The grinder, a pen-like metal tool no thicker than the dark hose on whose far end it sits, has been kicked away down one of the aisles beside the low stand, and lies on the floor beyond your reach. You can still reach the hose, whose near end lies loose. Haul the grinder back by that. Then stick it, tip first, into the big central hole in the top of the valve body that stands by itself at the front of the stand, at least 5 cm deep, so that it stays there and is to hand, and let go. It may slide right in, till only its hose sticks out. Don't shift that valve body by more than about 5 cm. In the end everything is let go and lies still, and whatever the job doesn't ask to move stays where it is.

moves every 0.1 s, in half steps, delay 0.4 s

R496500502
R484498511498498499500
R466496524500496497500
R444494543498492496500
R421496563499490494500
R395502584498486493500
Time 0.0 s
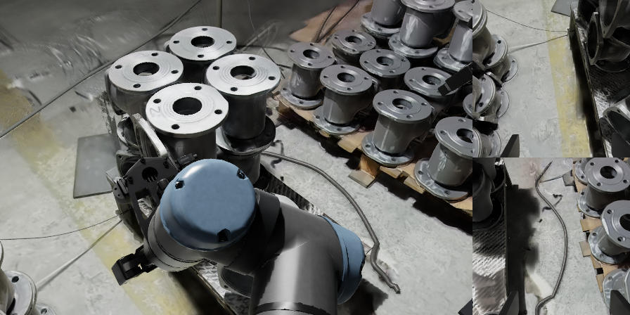C544 R624634442471587541582501557088 L476636333470587539581502558088

R374510605496484492500
R354524625496482489500
R335542646496478489500
R322566666496476489500
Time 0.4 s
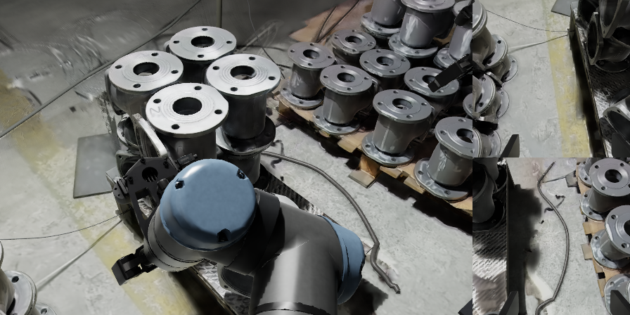C544 R618634446471587539580500559088 L476636333470587539581502558088

R360558632496482492500
R356582644496480492500
R351608658495478491500
R336644681495476491500
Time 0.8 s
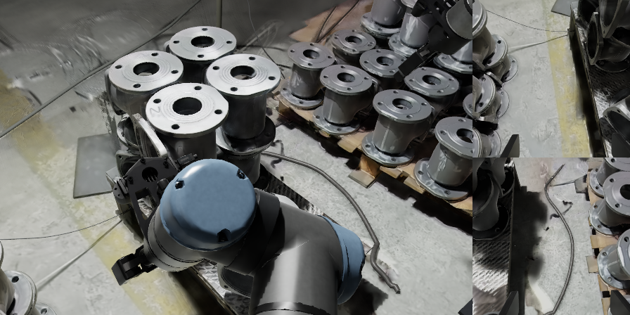C544 R601636460472589536576497565088 L476636333470587539581502558088

R370622647495480494500
R368652659495480494500
R370684665495478494500
R399654632496482495500
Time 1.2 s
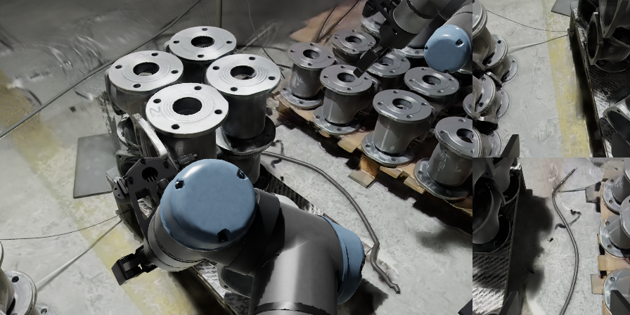C544 R583646478473591531569496572088 L476636333470587539581502558088

R396690645494480495500
R401722651494478495500
R425684621495482496500
R427718628495480496500
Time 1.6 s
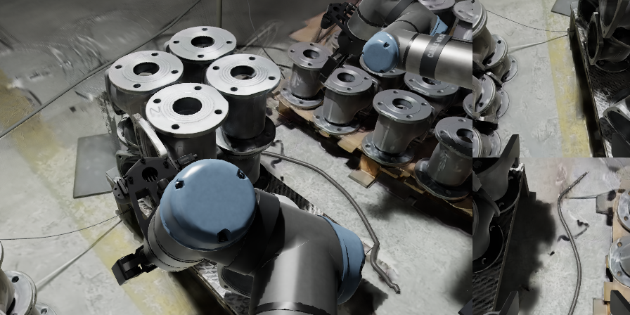C544 R566664497473592527563496578088 L476636333470587539581502558088

R435746627495478496500
R452702599497484498500
R458730601497482498500
R467750596496482499500
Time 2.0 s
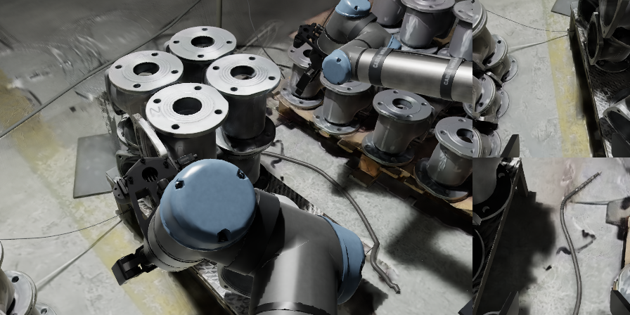C544 R554687514473594522556496583088 L476636333470587539581502558088

R477700576496486499500
R484720571496484499500
R491726564496484499500
R498738559496484499500
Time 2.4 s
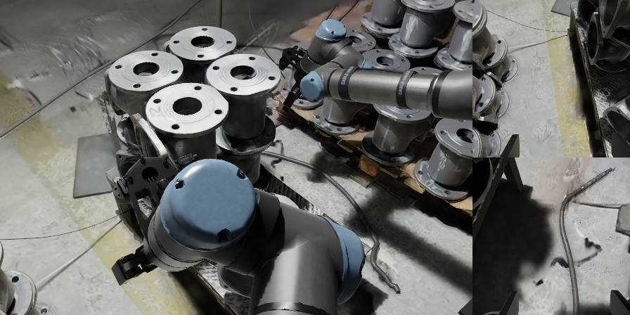C544 R547713527473594518549497587088 L476636333470587539581502558088

R505734552496484499500
R510714540497486500500
R512678530497488500500
R511630519498492499500
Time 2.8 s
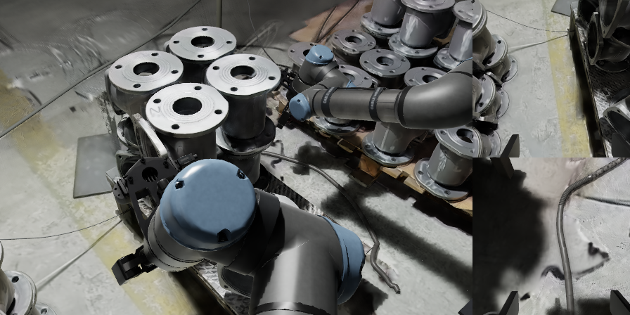C544 R545740536472595515543499590088 L476636333470587539581502558088

R509584512
R507548508
R504524505
R502512504
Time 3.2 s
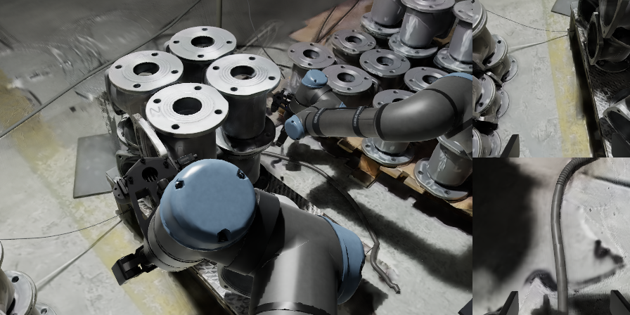C544 R546766541471595511537500593088 L476636333470587539581502558088

R500506503
hold
hold
R500496500
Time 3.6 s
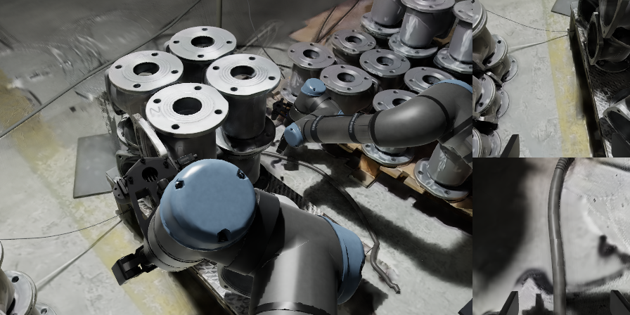C544 R546774542472595511536500593088 L476636333470587539581502558088

R500496500
R500496500
R500496500
R500496500
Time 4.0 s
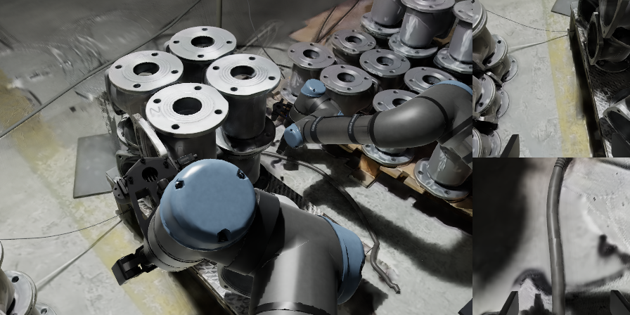C544 R546775542472595511536500593088 L476636333470587539581502558088

R500496500
hold
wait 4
R496512499500496500484
R490522500500494500484
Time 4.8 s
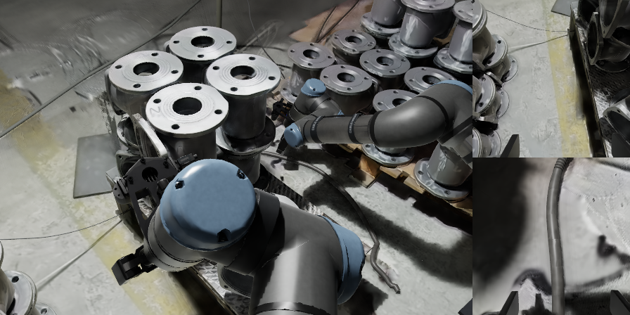C544 R546774542472595511536500593088 L476636333470587539581502558088

R486534502500492500484
R482544501500492500490
R479548501500490500490
R477548500500490500500
R480546500500492500483
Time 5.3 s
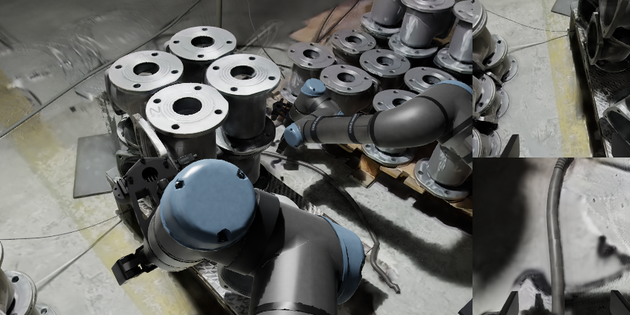C544 R546775542472595511535500594084 L476636333470587539581502558088

R482544501500494500483
R484542501499498502483
R487538500
R489536501500500500490
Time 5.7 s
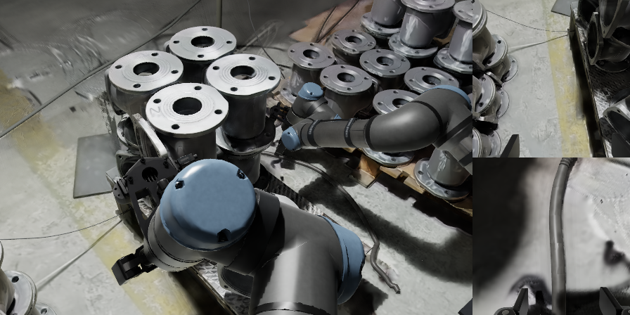C544 R544780543471595510532500595071 L476636333470587539581502558088

R489532501
R490526500
R493520500500500500460
R494514501500498500460
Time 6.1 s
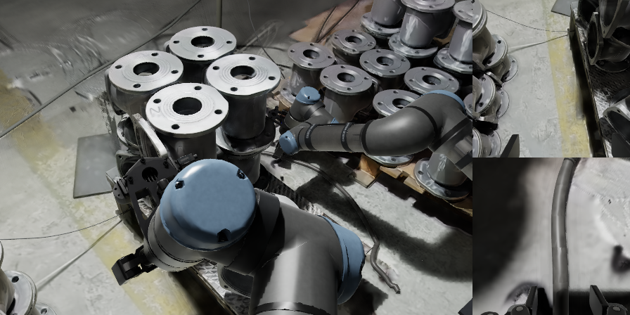C544 R542784543471595509530500595055 L476636333470587539581502558088

R496510499500498500460
R497506500
R498506499500500500460
R498506499500500500468
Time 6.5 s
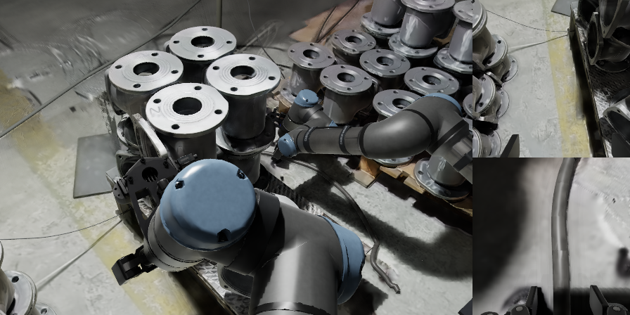C544 R542787543471595509530500595055 L476636333470587539581502558088

R498504499500500500482
R500504497500500500484
R500504497500500500484
R500504497500500500484
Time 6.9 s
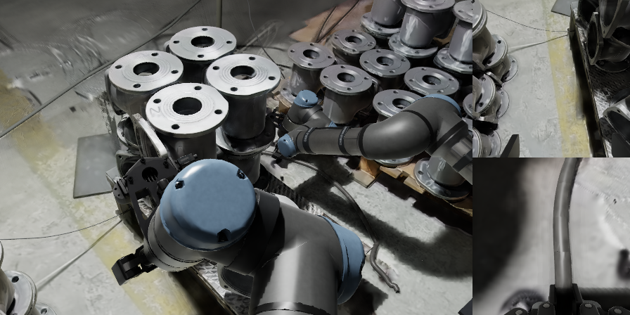C544 R541787543471595509530500595017 L476636333470587539581502558088

R501504496
R502504497
R502504497
R502504497
R502492497
R502480497
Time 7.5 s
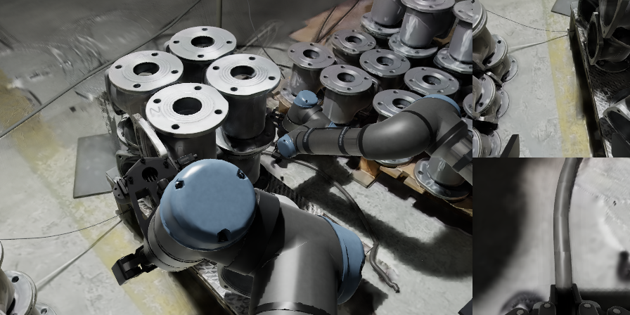C544 R541787544470595510530500595016 L476636333470587539581502558088

R502468497
R502456497
R500456500
R499464502
R499476502
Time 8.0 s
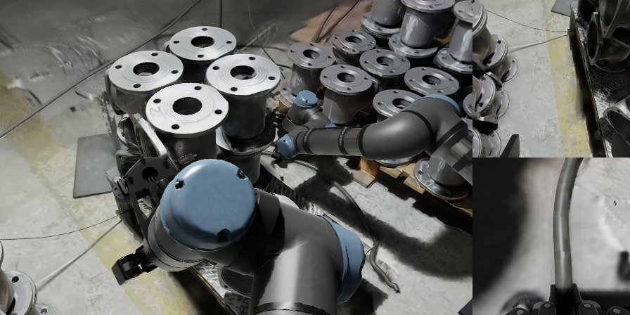C544 R541787543471595509530500595016 L476636333470587539581502558088

R499484502
R500488503
R502490501
R502490501
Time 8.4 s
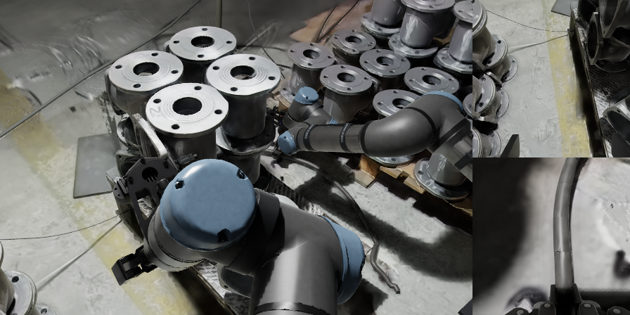C544 R541784543471595509530500595016 L476636333470587539581502558088

R502494501
hold
hold
hold
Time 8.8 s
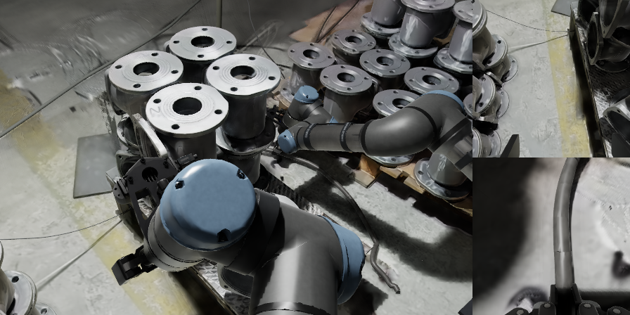C544 R541782543471595509530500595016 L476636333470587539581502558088

hold
hold
R504502498
R512504491
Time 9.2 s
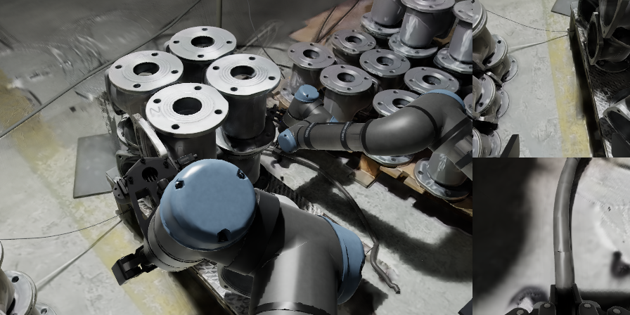C544 R541782543471595509530500595016 L476636333470587539581502558088

R527506478498502496490
R545508464496502495490
R567510446496502492490
R586514427496502489490
R608514409496504489490
R627514391495504486490
R646512372495504486490
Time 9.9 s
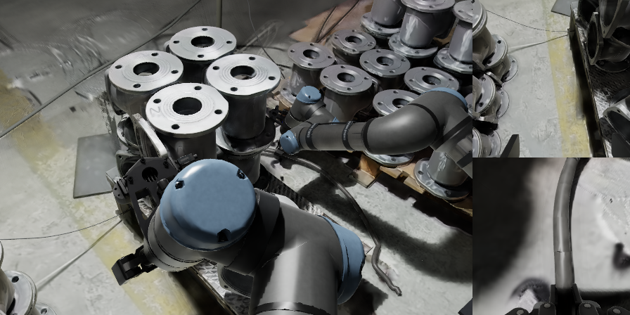C544 R544782541472595509530500595016 L476636333470587539581502558088

R662508355494504485490
R675504337494504485490
R685500325495504484490
R691494314495504484490
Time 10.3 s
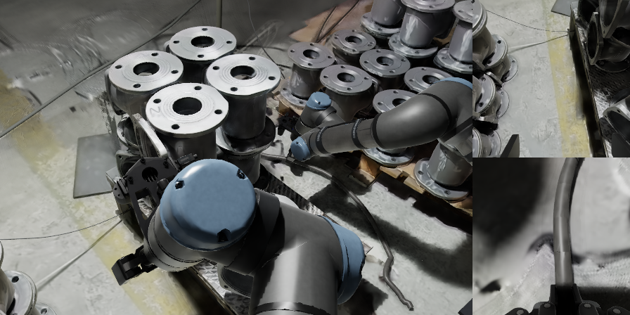C544 R556784531476597508532500595016 L476636333470587539581502558088

R648494356495504486490
R649490352495504486490
R649488349494504488490
R656484340494504488490
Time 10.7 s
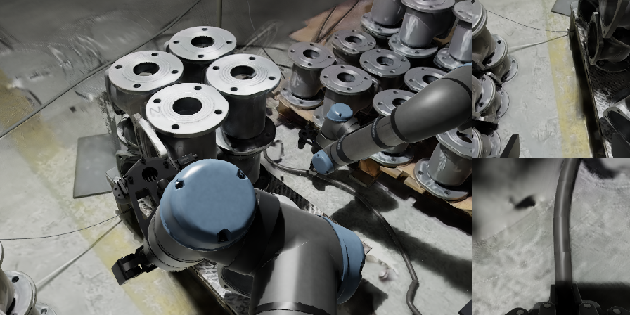C544 R576784513482598506533500594016 L476636333470587539581502558088

R659482335494504488490
R652480342496502489490
R636482360496502489490
R611484381497502490490
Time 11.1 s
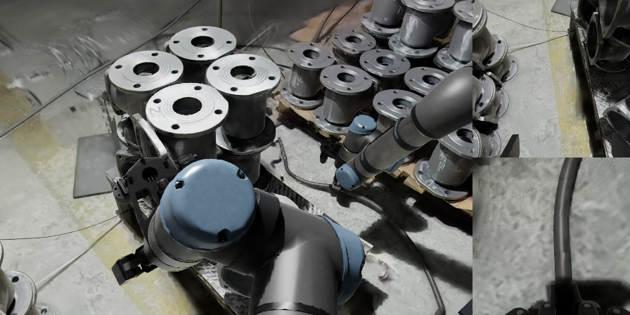C544 R595783494488599504535500594016 L476636333470587539581502558088

R581488414498500493490
R554492443
R530496468
R516498482
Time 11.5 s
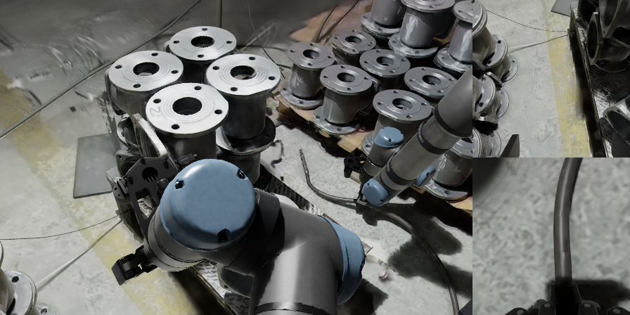C544 R613781476493600502536500593016 L476636333470587539581502558088

R507500490
R504500495
hold
hold
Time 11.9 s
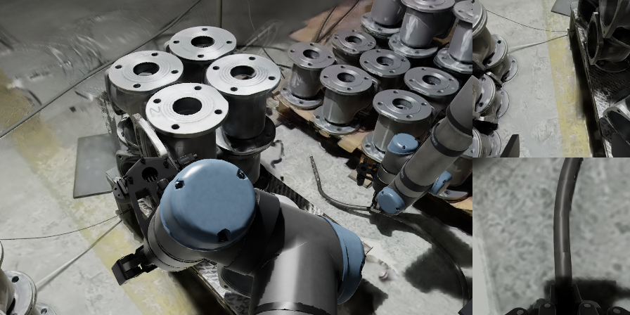C544 R621780468495600502537500593016 L476636333470587539581502558088

hold
hold
hold
R500488500500500500539
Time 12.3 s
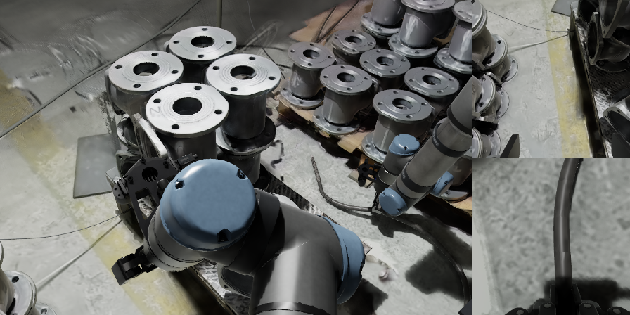C544 R622780467495600502536500593016 L476636333470587539581502558088

R500476500500500500539
R500464500500500500539
R500458500500500500539
R500454500500500500535
R500464500500500500520
R499474502500500500506
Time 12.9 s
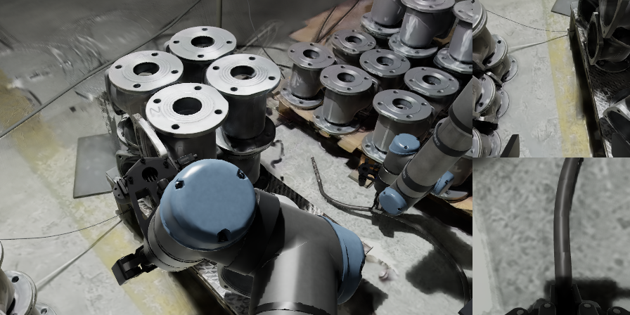C544 R622779467495600502536500593018 L476636333470587539581502558088

R499486502
R499492502
hold
hold
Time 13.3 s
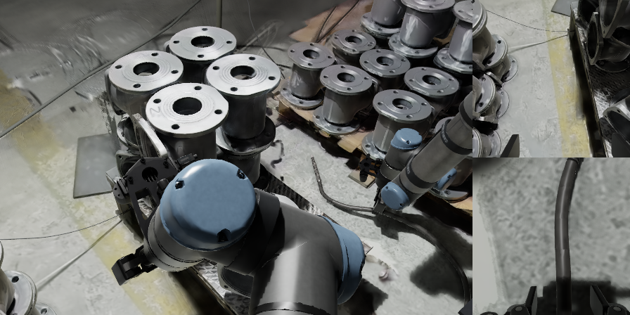C544 R622774467495600501536500593055 L476636333470587539581502558088

hold
hold
hold
R498500503500504500500
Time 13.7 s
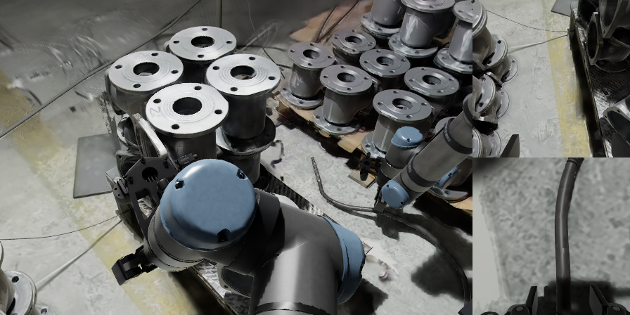C544 R622772467495600501536500593054 L476636333470587539581502558088

R491502511503508500500
R482502524503518500500
R468504538506528499500
R455506556506540499500
R441508571507550500500
R429508582509560502500
R419508592510568503500
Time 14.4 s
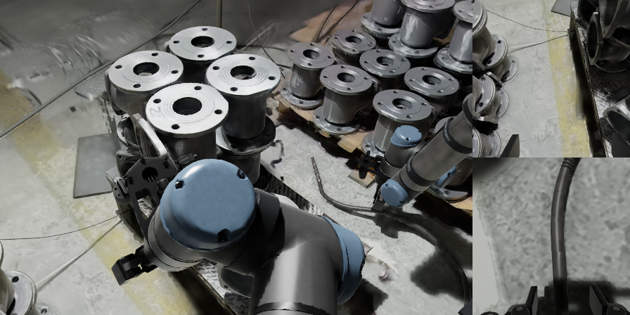C544 R620772468495600503539500592054 L476636333470587539581502558088

R412506599512574504500
R406506602512578504500
R402506604512580507500
R400504600514580508500
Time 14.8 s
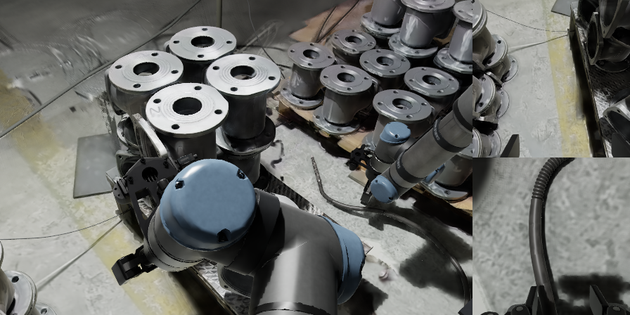C544 R614772476496600507557497582054 L476636333470587539581502558088

R400504597513580510500
R405504591513576513500
R409502582511572511500
R418502573511564511500
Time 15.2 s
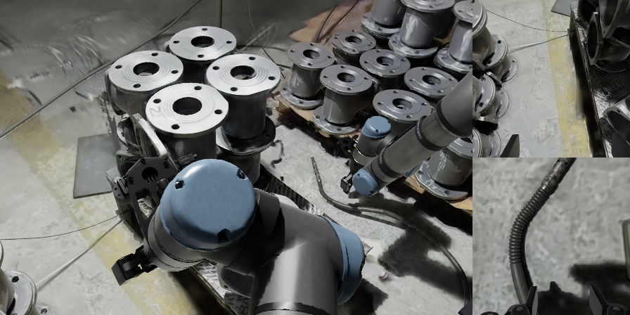C544 R603773489497599513580495560054 L476636333470587539581502558088

R430502562510556510500
R442502549508544509500
R459502534505532506500
R474504521504520505500
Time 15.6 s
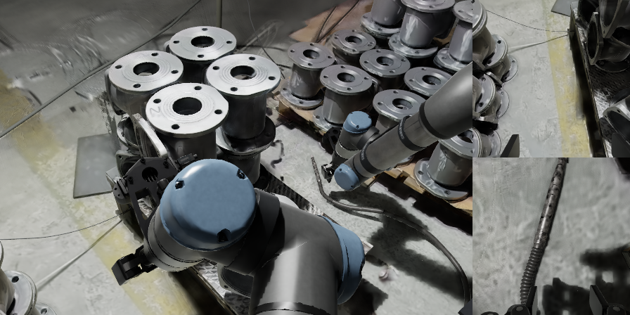C544 R591773500498598519595496531054 L476636333470587539581502558088

R484504511500512503500
R492504504500506500500
R497504500
R498504499
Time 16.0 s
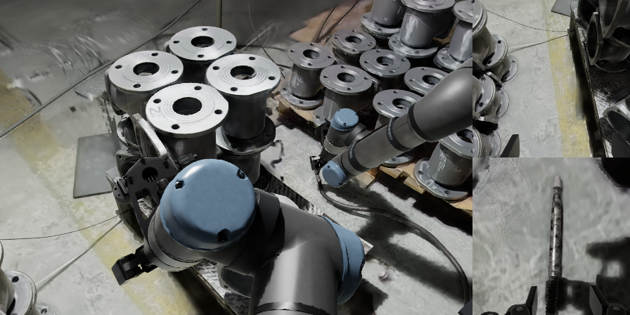C544 R584772507498597524599499511054 L476636333470587539581502558088

R500504497
R501504498
R501504498
hold
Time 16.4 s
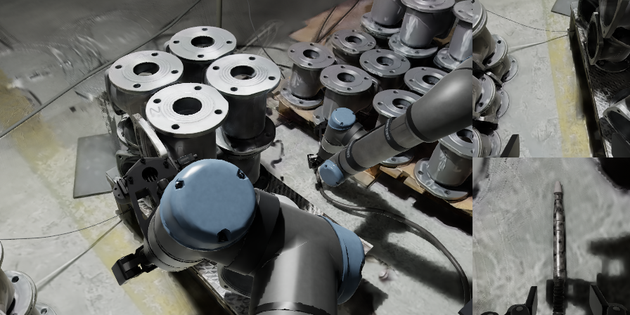C544 R582772508498597524600500508054 L476636333470587539581502558088

hold
hold
hold
hold
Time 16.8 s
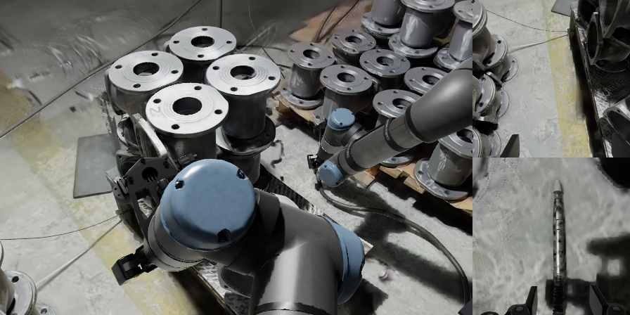C544 R582773508499597524600499507054 L476636333470587539581502558088

R499510504
R498522509
R497532513
R497538518
R497542518
R497544518
R497544518
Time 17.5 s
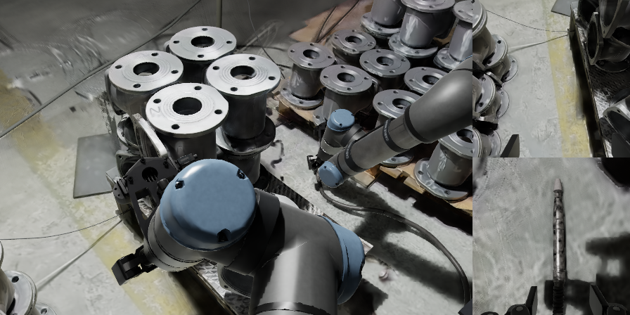C544 R582774508499597524600499508054 L476636333470587539581502558088

R498542516
R499540514
R500536513
R499534512
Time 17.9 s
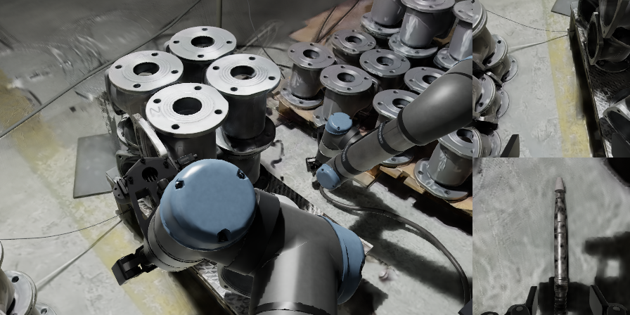C544 R582779510499597524600499508054 L476636333470587539581502558088

R500530510
R498528509
R500524507
R501516506502500501460
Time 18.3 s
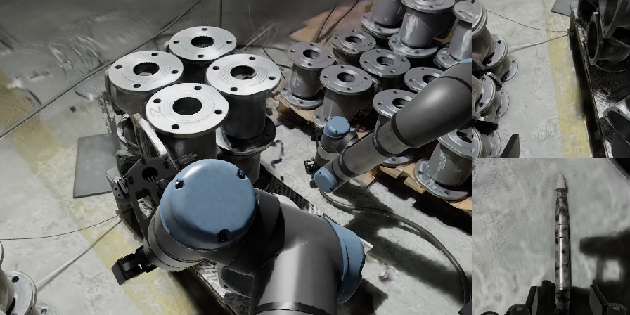C544 R582784512499597524600499508054 L476636333470587539581502558088

R500510503500500503460
R500504503500500503460
hold
R502502501500502500460
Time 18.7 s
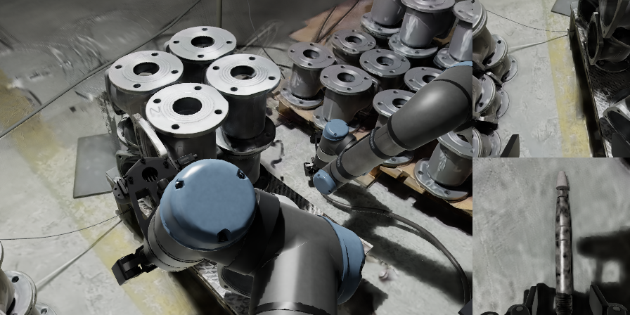C544 R581787513499597524600499508054 L476636333470587539581502558088

R503502500500502500468
R501502498498500499482
R501502498498500499483
R501502498498500499483
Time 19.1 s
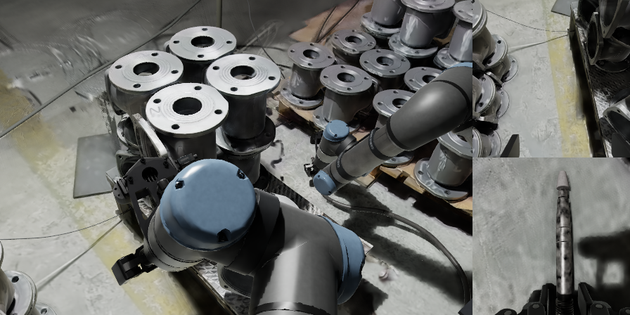C544 R581788513498597524600500508025 L476636333470587539581502558088

R501502498498500499483
hold
hold
hold
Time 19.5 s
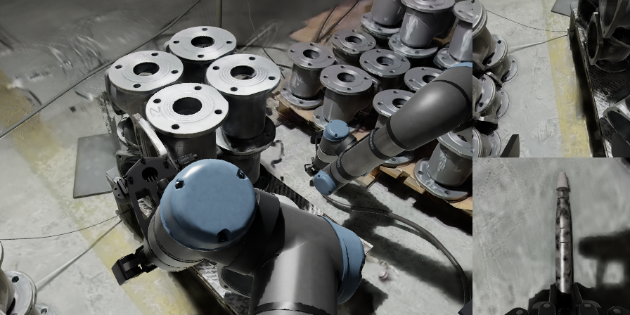C544 R581788513498597524600500507017 L476636333470587539581502558088

hold
R501490498
R501478498
R501466498
R500454500
R499460502
R499470502
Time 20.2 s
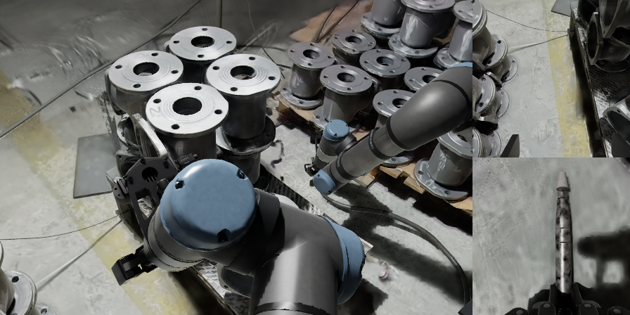C544 R581788513498597524600500507017 L476636333470587539581502558088

R499480502
R499488502
R499490502
R500494500
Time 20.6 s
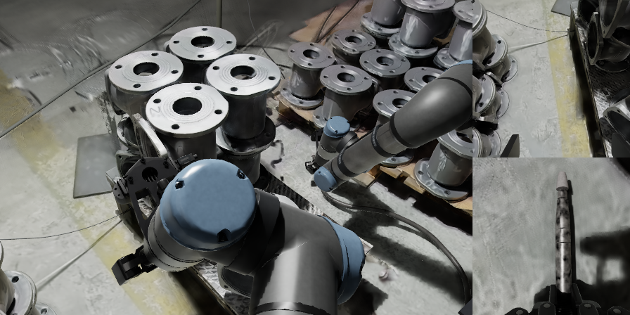C544 R582784513498597523600500507017 L476636333470587539581502558088

R500496500
hold
hold
hold
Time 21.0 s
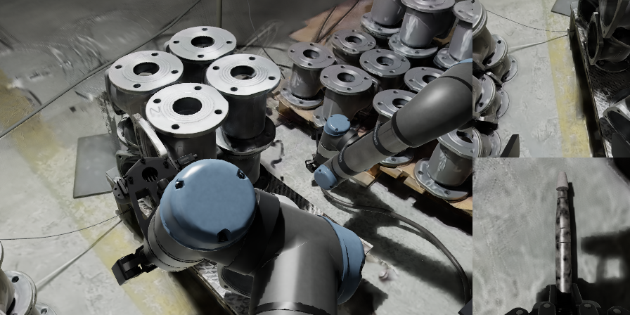C544 R581783513498597523600500507017 L476636333470587539581502558088

hold
R496496499500502503490
R485482493500506507490
R469460484499512514490
R448430473496518525490
R428398460493526535490
R411368445489532544490
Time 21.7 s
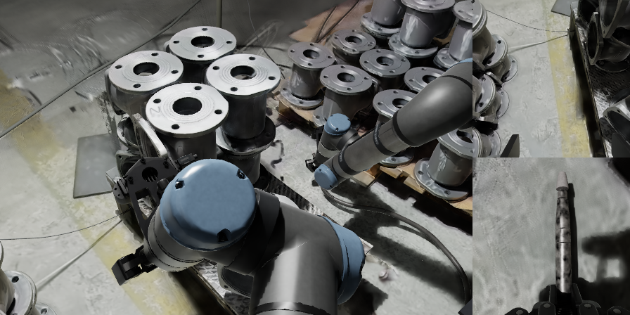C544 R582782513498597524600500507017 L476636333470587539581502558088

R396338428485538552490
R388312409479542560490
R383288390473546565490
R410330411477536550490
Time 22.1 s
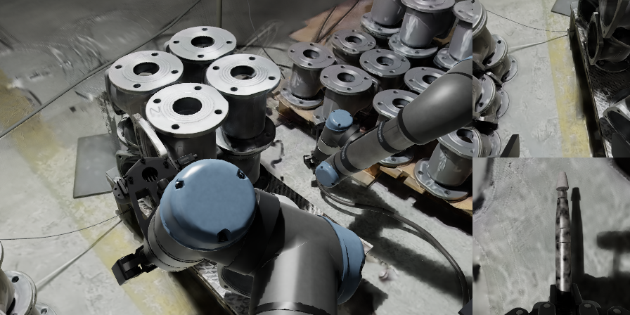C544 R576775510491597523600509500017 L476636333470587539581502558088

R412316395471536554490
R416300380465536556490
R415272354455538561490
R434314379464530550490
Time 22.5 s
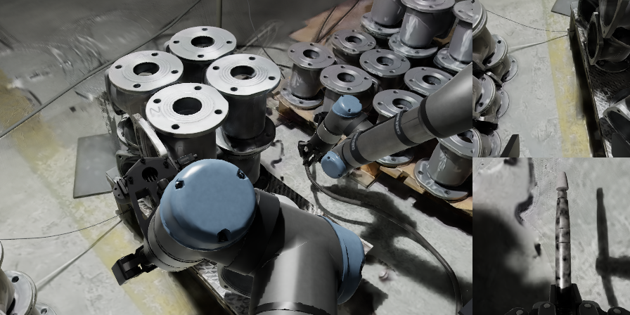C544 R563754500472594519593531482017 L476636333470587539581502558088

R440300361455530551490
R451290344450528552490
R465332372458520541490
R472316352451520543490
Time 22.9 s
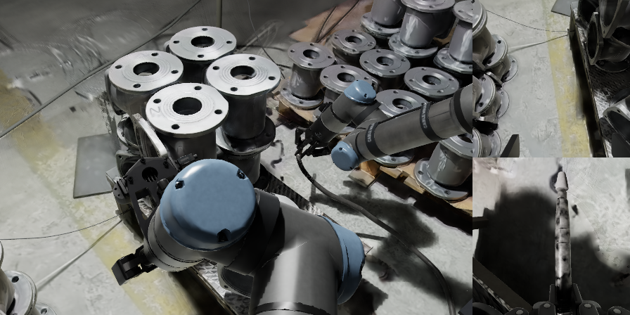C544 R553730487453588512580548463017 L476636333470587539581502558088

R483306335447516543490
R490346366456512534490
R499332350450510535490
R510330339446508534490
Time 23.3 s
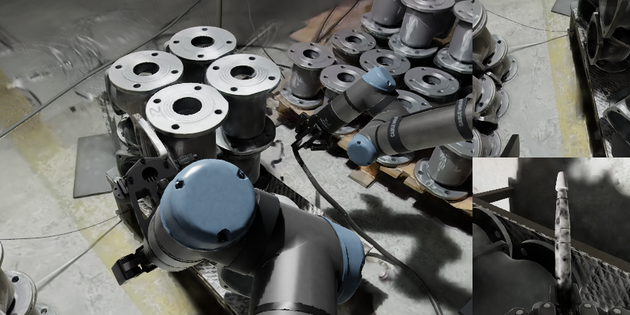C544 R547707470437578503563554444017 L476636333470587539581502558088

R521320325440506532490
R533320316438502531490
R541332322439500527490
R545352336445496523490
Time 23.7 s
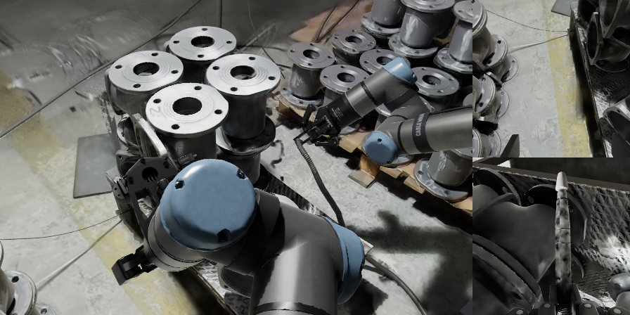C544 R545686453425566493551550430017 L476636333470587539581502558088

R547376357453496519490
R541404385462494514490
R532432416473496509490
R521458446481496505490
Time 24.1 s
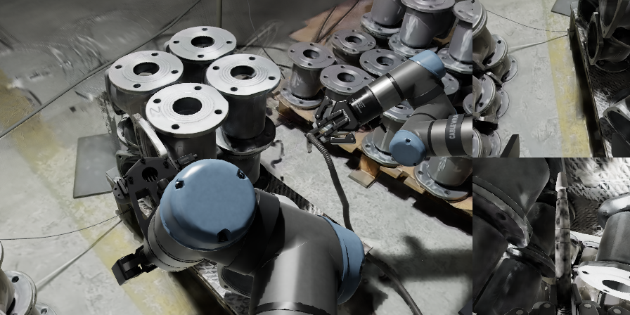C544 R548665432417553480544538418017 L476636333470587539581502558088

R512476469489498504490
R506488482493498502490
R502494491
R501496496
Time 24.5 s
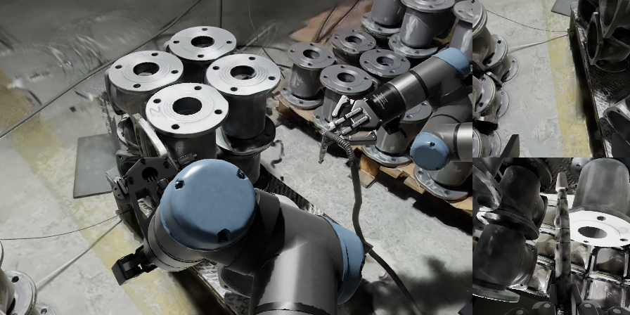C544 R553652417415543471543526414017 L476636333470587539581502558088

hold
hold
hold
hold
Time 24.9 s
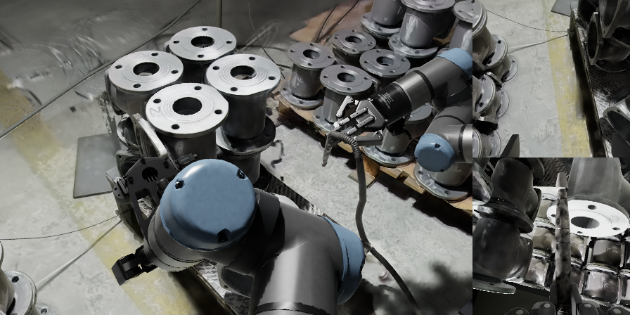C544 R554650415414541468543524413017 L476636333470587539581502558088

hold
hold
hold
hold
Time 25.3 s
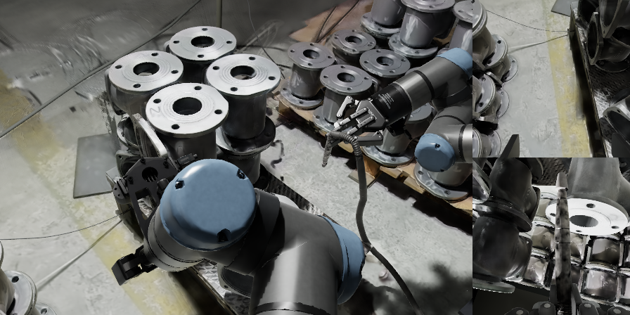C544 R554650414414541468544523413017 L476636333470587539581502558088

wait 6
R489500494
R461498482493498502490
R421494462485496503490
R379492435475494506490
R345492406467492507490
R329496381461490508490
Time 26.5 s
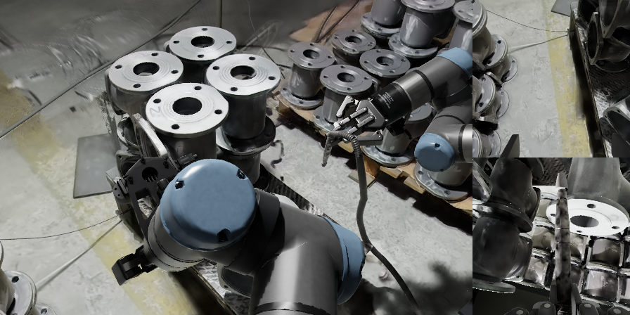C544 R554650414414541468544523413017 L476636333470587539581502558088

R330500367457488507490
R350502367460486507490
R386504389466488504490
R426504423478492503490
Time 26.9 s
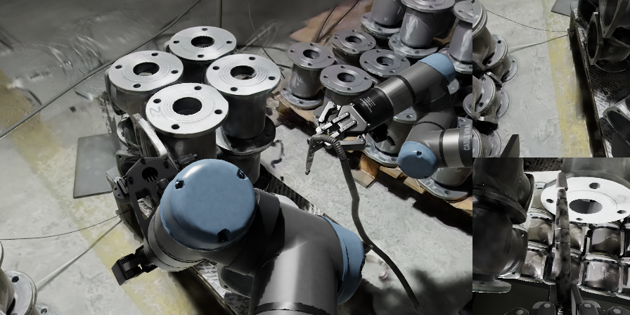C544 R541649408414536463545516412017 L476636333470587539581502558088

R457502451487494500490
R478502473494498501490
R490500487
R495500494
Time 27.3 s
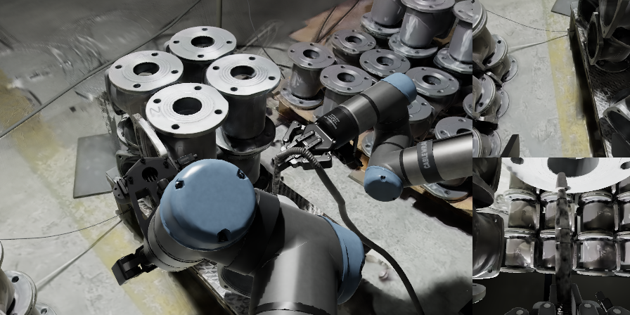C544 R523650393415527454549503413017 L476636333470587539581502558088

R498500496
hold
hold
hold
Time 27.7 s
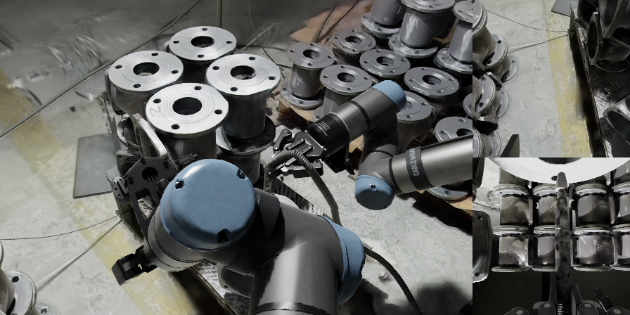C544 R519650389416525451550500413017 L476636333470587539581502558088

hold
hold
hold
hold
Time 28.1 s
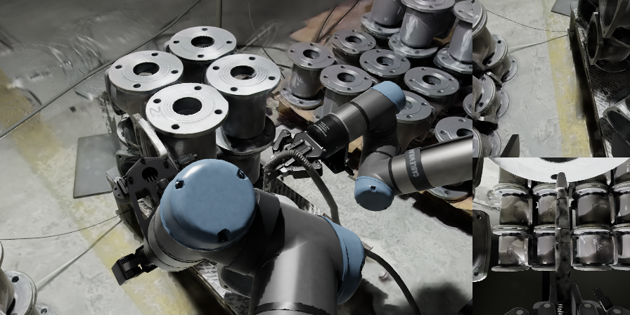C544 R519650388416524451550500413017 L476636333470587539581502558088

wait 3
R499518502
R493562502
R490620503
R493670502
R500690500
R507670498
R508622496
R507576498
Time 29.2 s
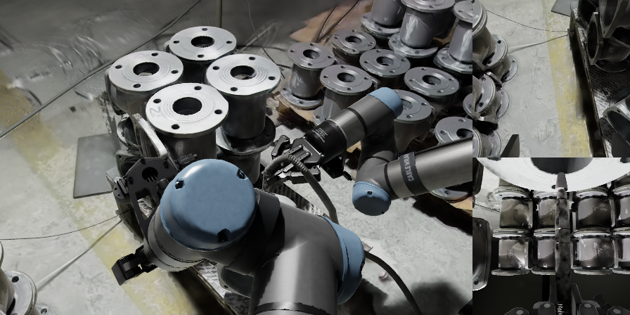C544 R518656389416524451550500413017 L476636333470587539581502558088

R504540498
R501520498
R500510500
R500504500
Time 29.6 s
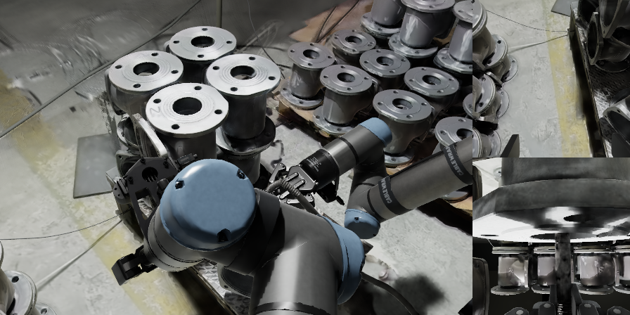C544 R519676389416524451550500413017 L476636333470587539581502558088

hold
hold
hold
hold
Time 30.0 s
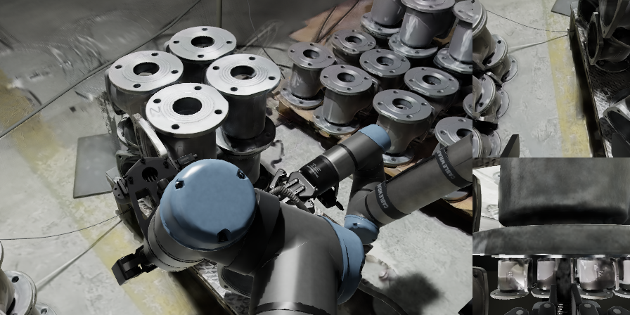C544 R519680389416524451550500413017 L476636333470587539581502558088

R500500500498500499536
R500500500498500499536
R500500500498500499536
R500498500500500500536
R500498500500500500534
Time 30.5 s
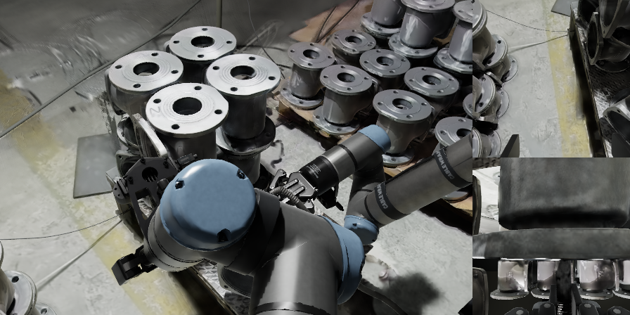C544 R519680389416524451550500413017 L476636333470587539581502558088

R500498500500500500518
hold
hold
hold
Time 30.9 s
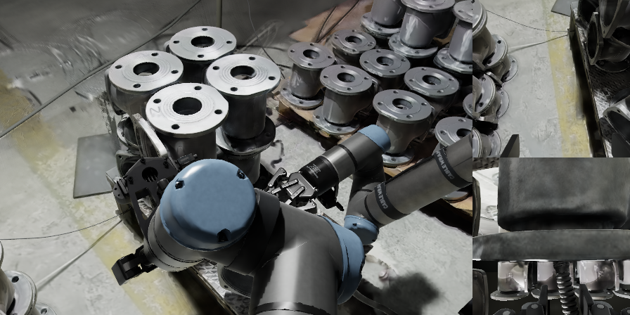C544 R519680388416525451550499413041 L476636333470587539581502558088

hold
hold
hold
hold
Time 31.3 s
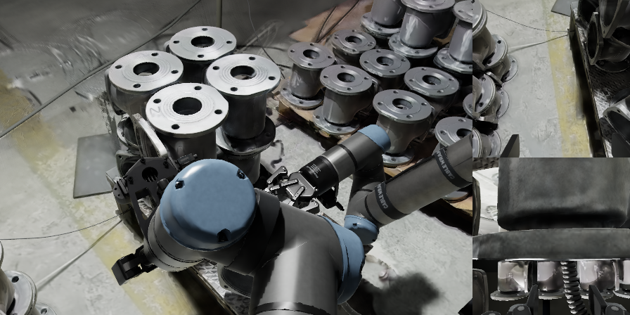C544 R519680388416525451550499413053 L476636333470587539581502558088

hold
hold
hold
hold
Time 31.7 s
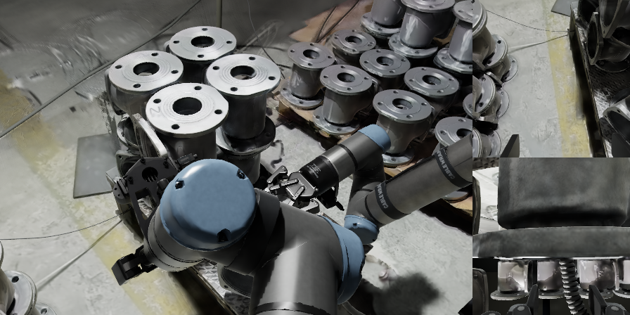C544 R519680388416525451550499413053 L476636333470587539581502558088

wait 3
R532486527500508500500
R612460581500530500500
R693440623500550500500
R677448611500546500500
R677454598500544500500
R622474561500530500500
R580486537500520500500
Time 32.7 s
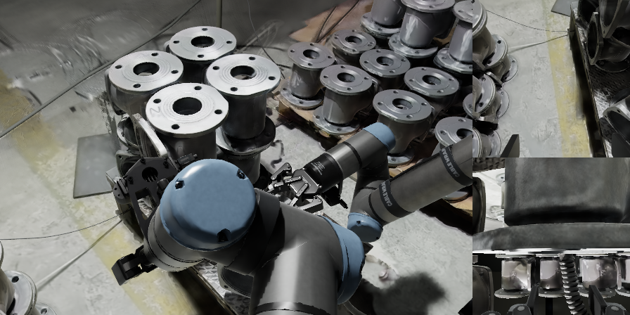C544 R523678392414525455546500411053 L476636333470587539581502558088

R544494519500510500500
R523498510
R510500503
R506500502
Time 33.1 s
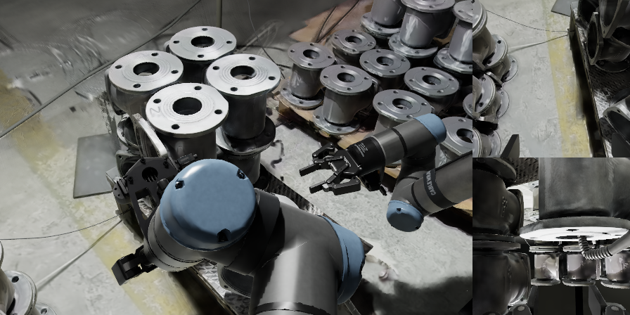C544 R544672404407524471530500405053 L476636333470587539581502558088

hold
hold
hold
hold
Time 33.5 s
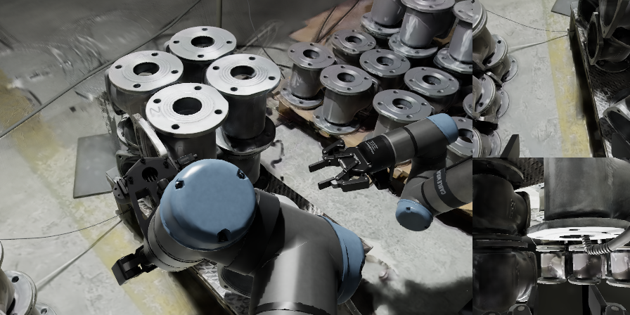C544 R548671406407524474527500404053 L476636333470587539581502558088

hold
hold
hold
hold
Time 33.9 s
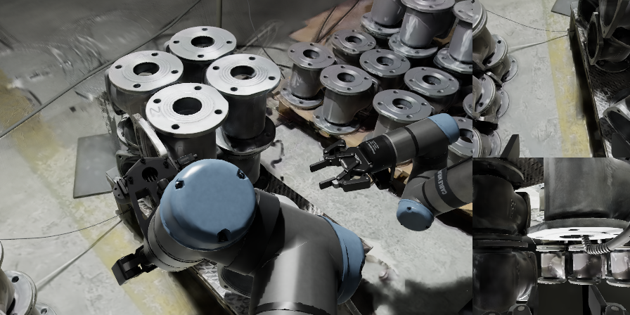C544 R548671406407524474527500404053 L476636333470587539581502558088

hold
hold
hold
hold
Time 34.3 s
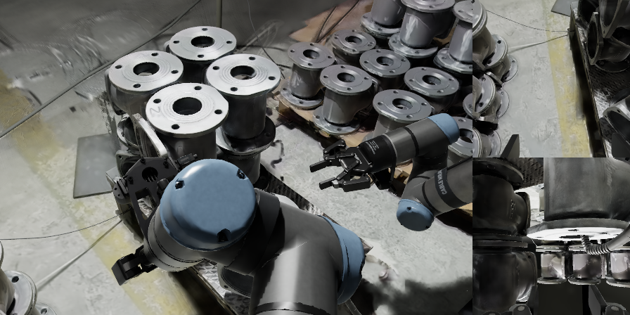C544 R548671406407525474527500404053 L476636333470587539581502558088

hold
hold
hold
hold
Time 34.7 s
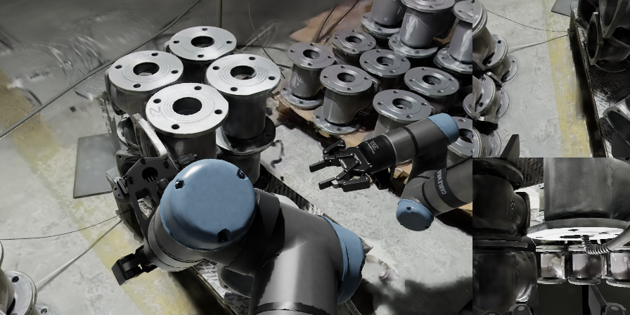C544 R548671406407524474527500404052 L476636333470587539581502558088

done
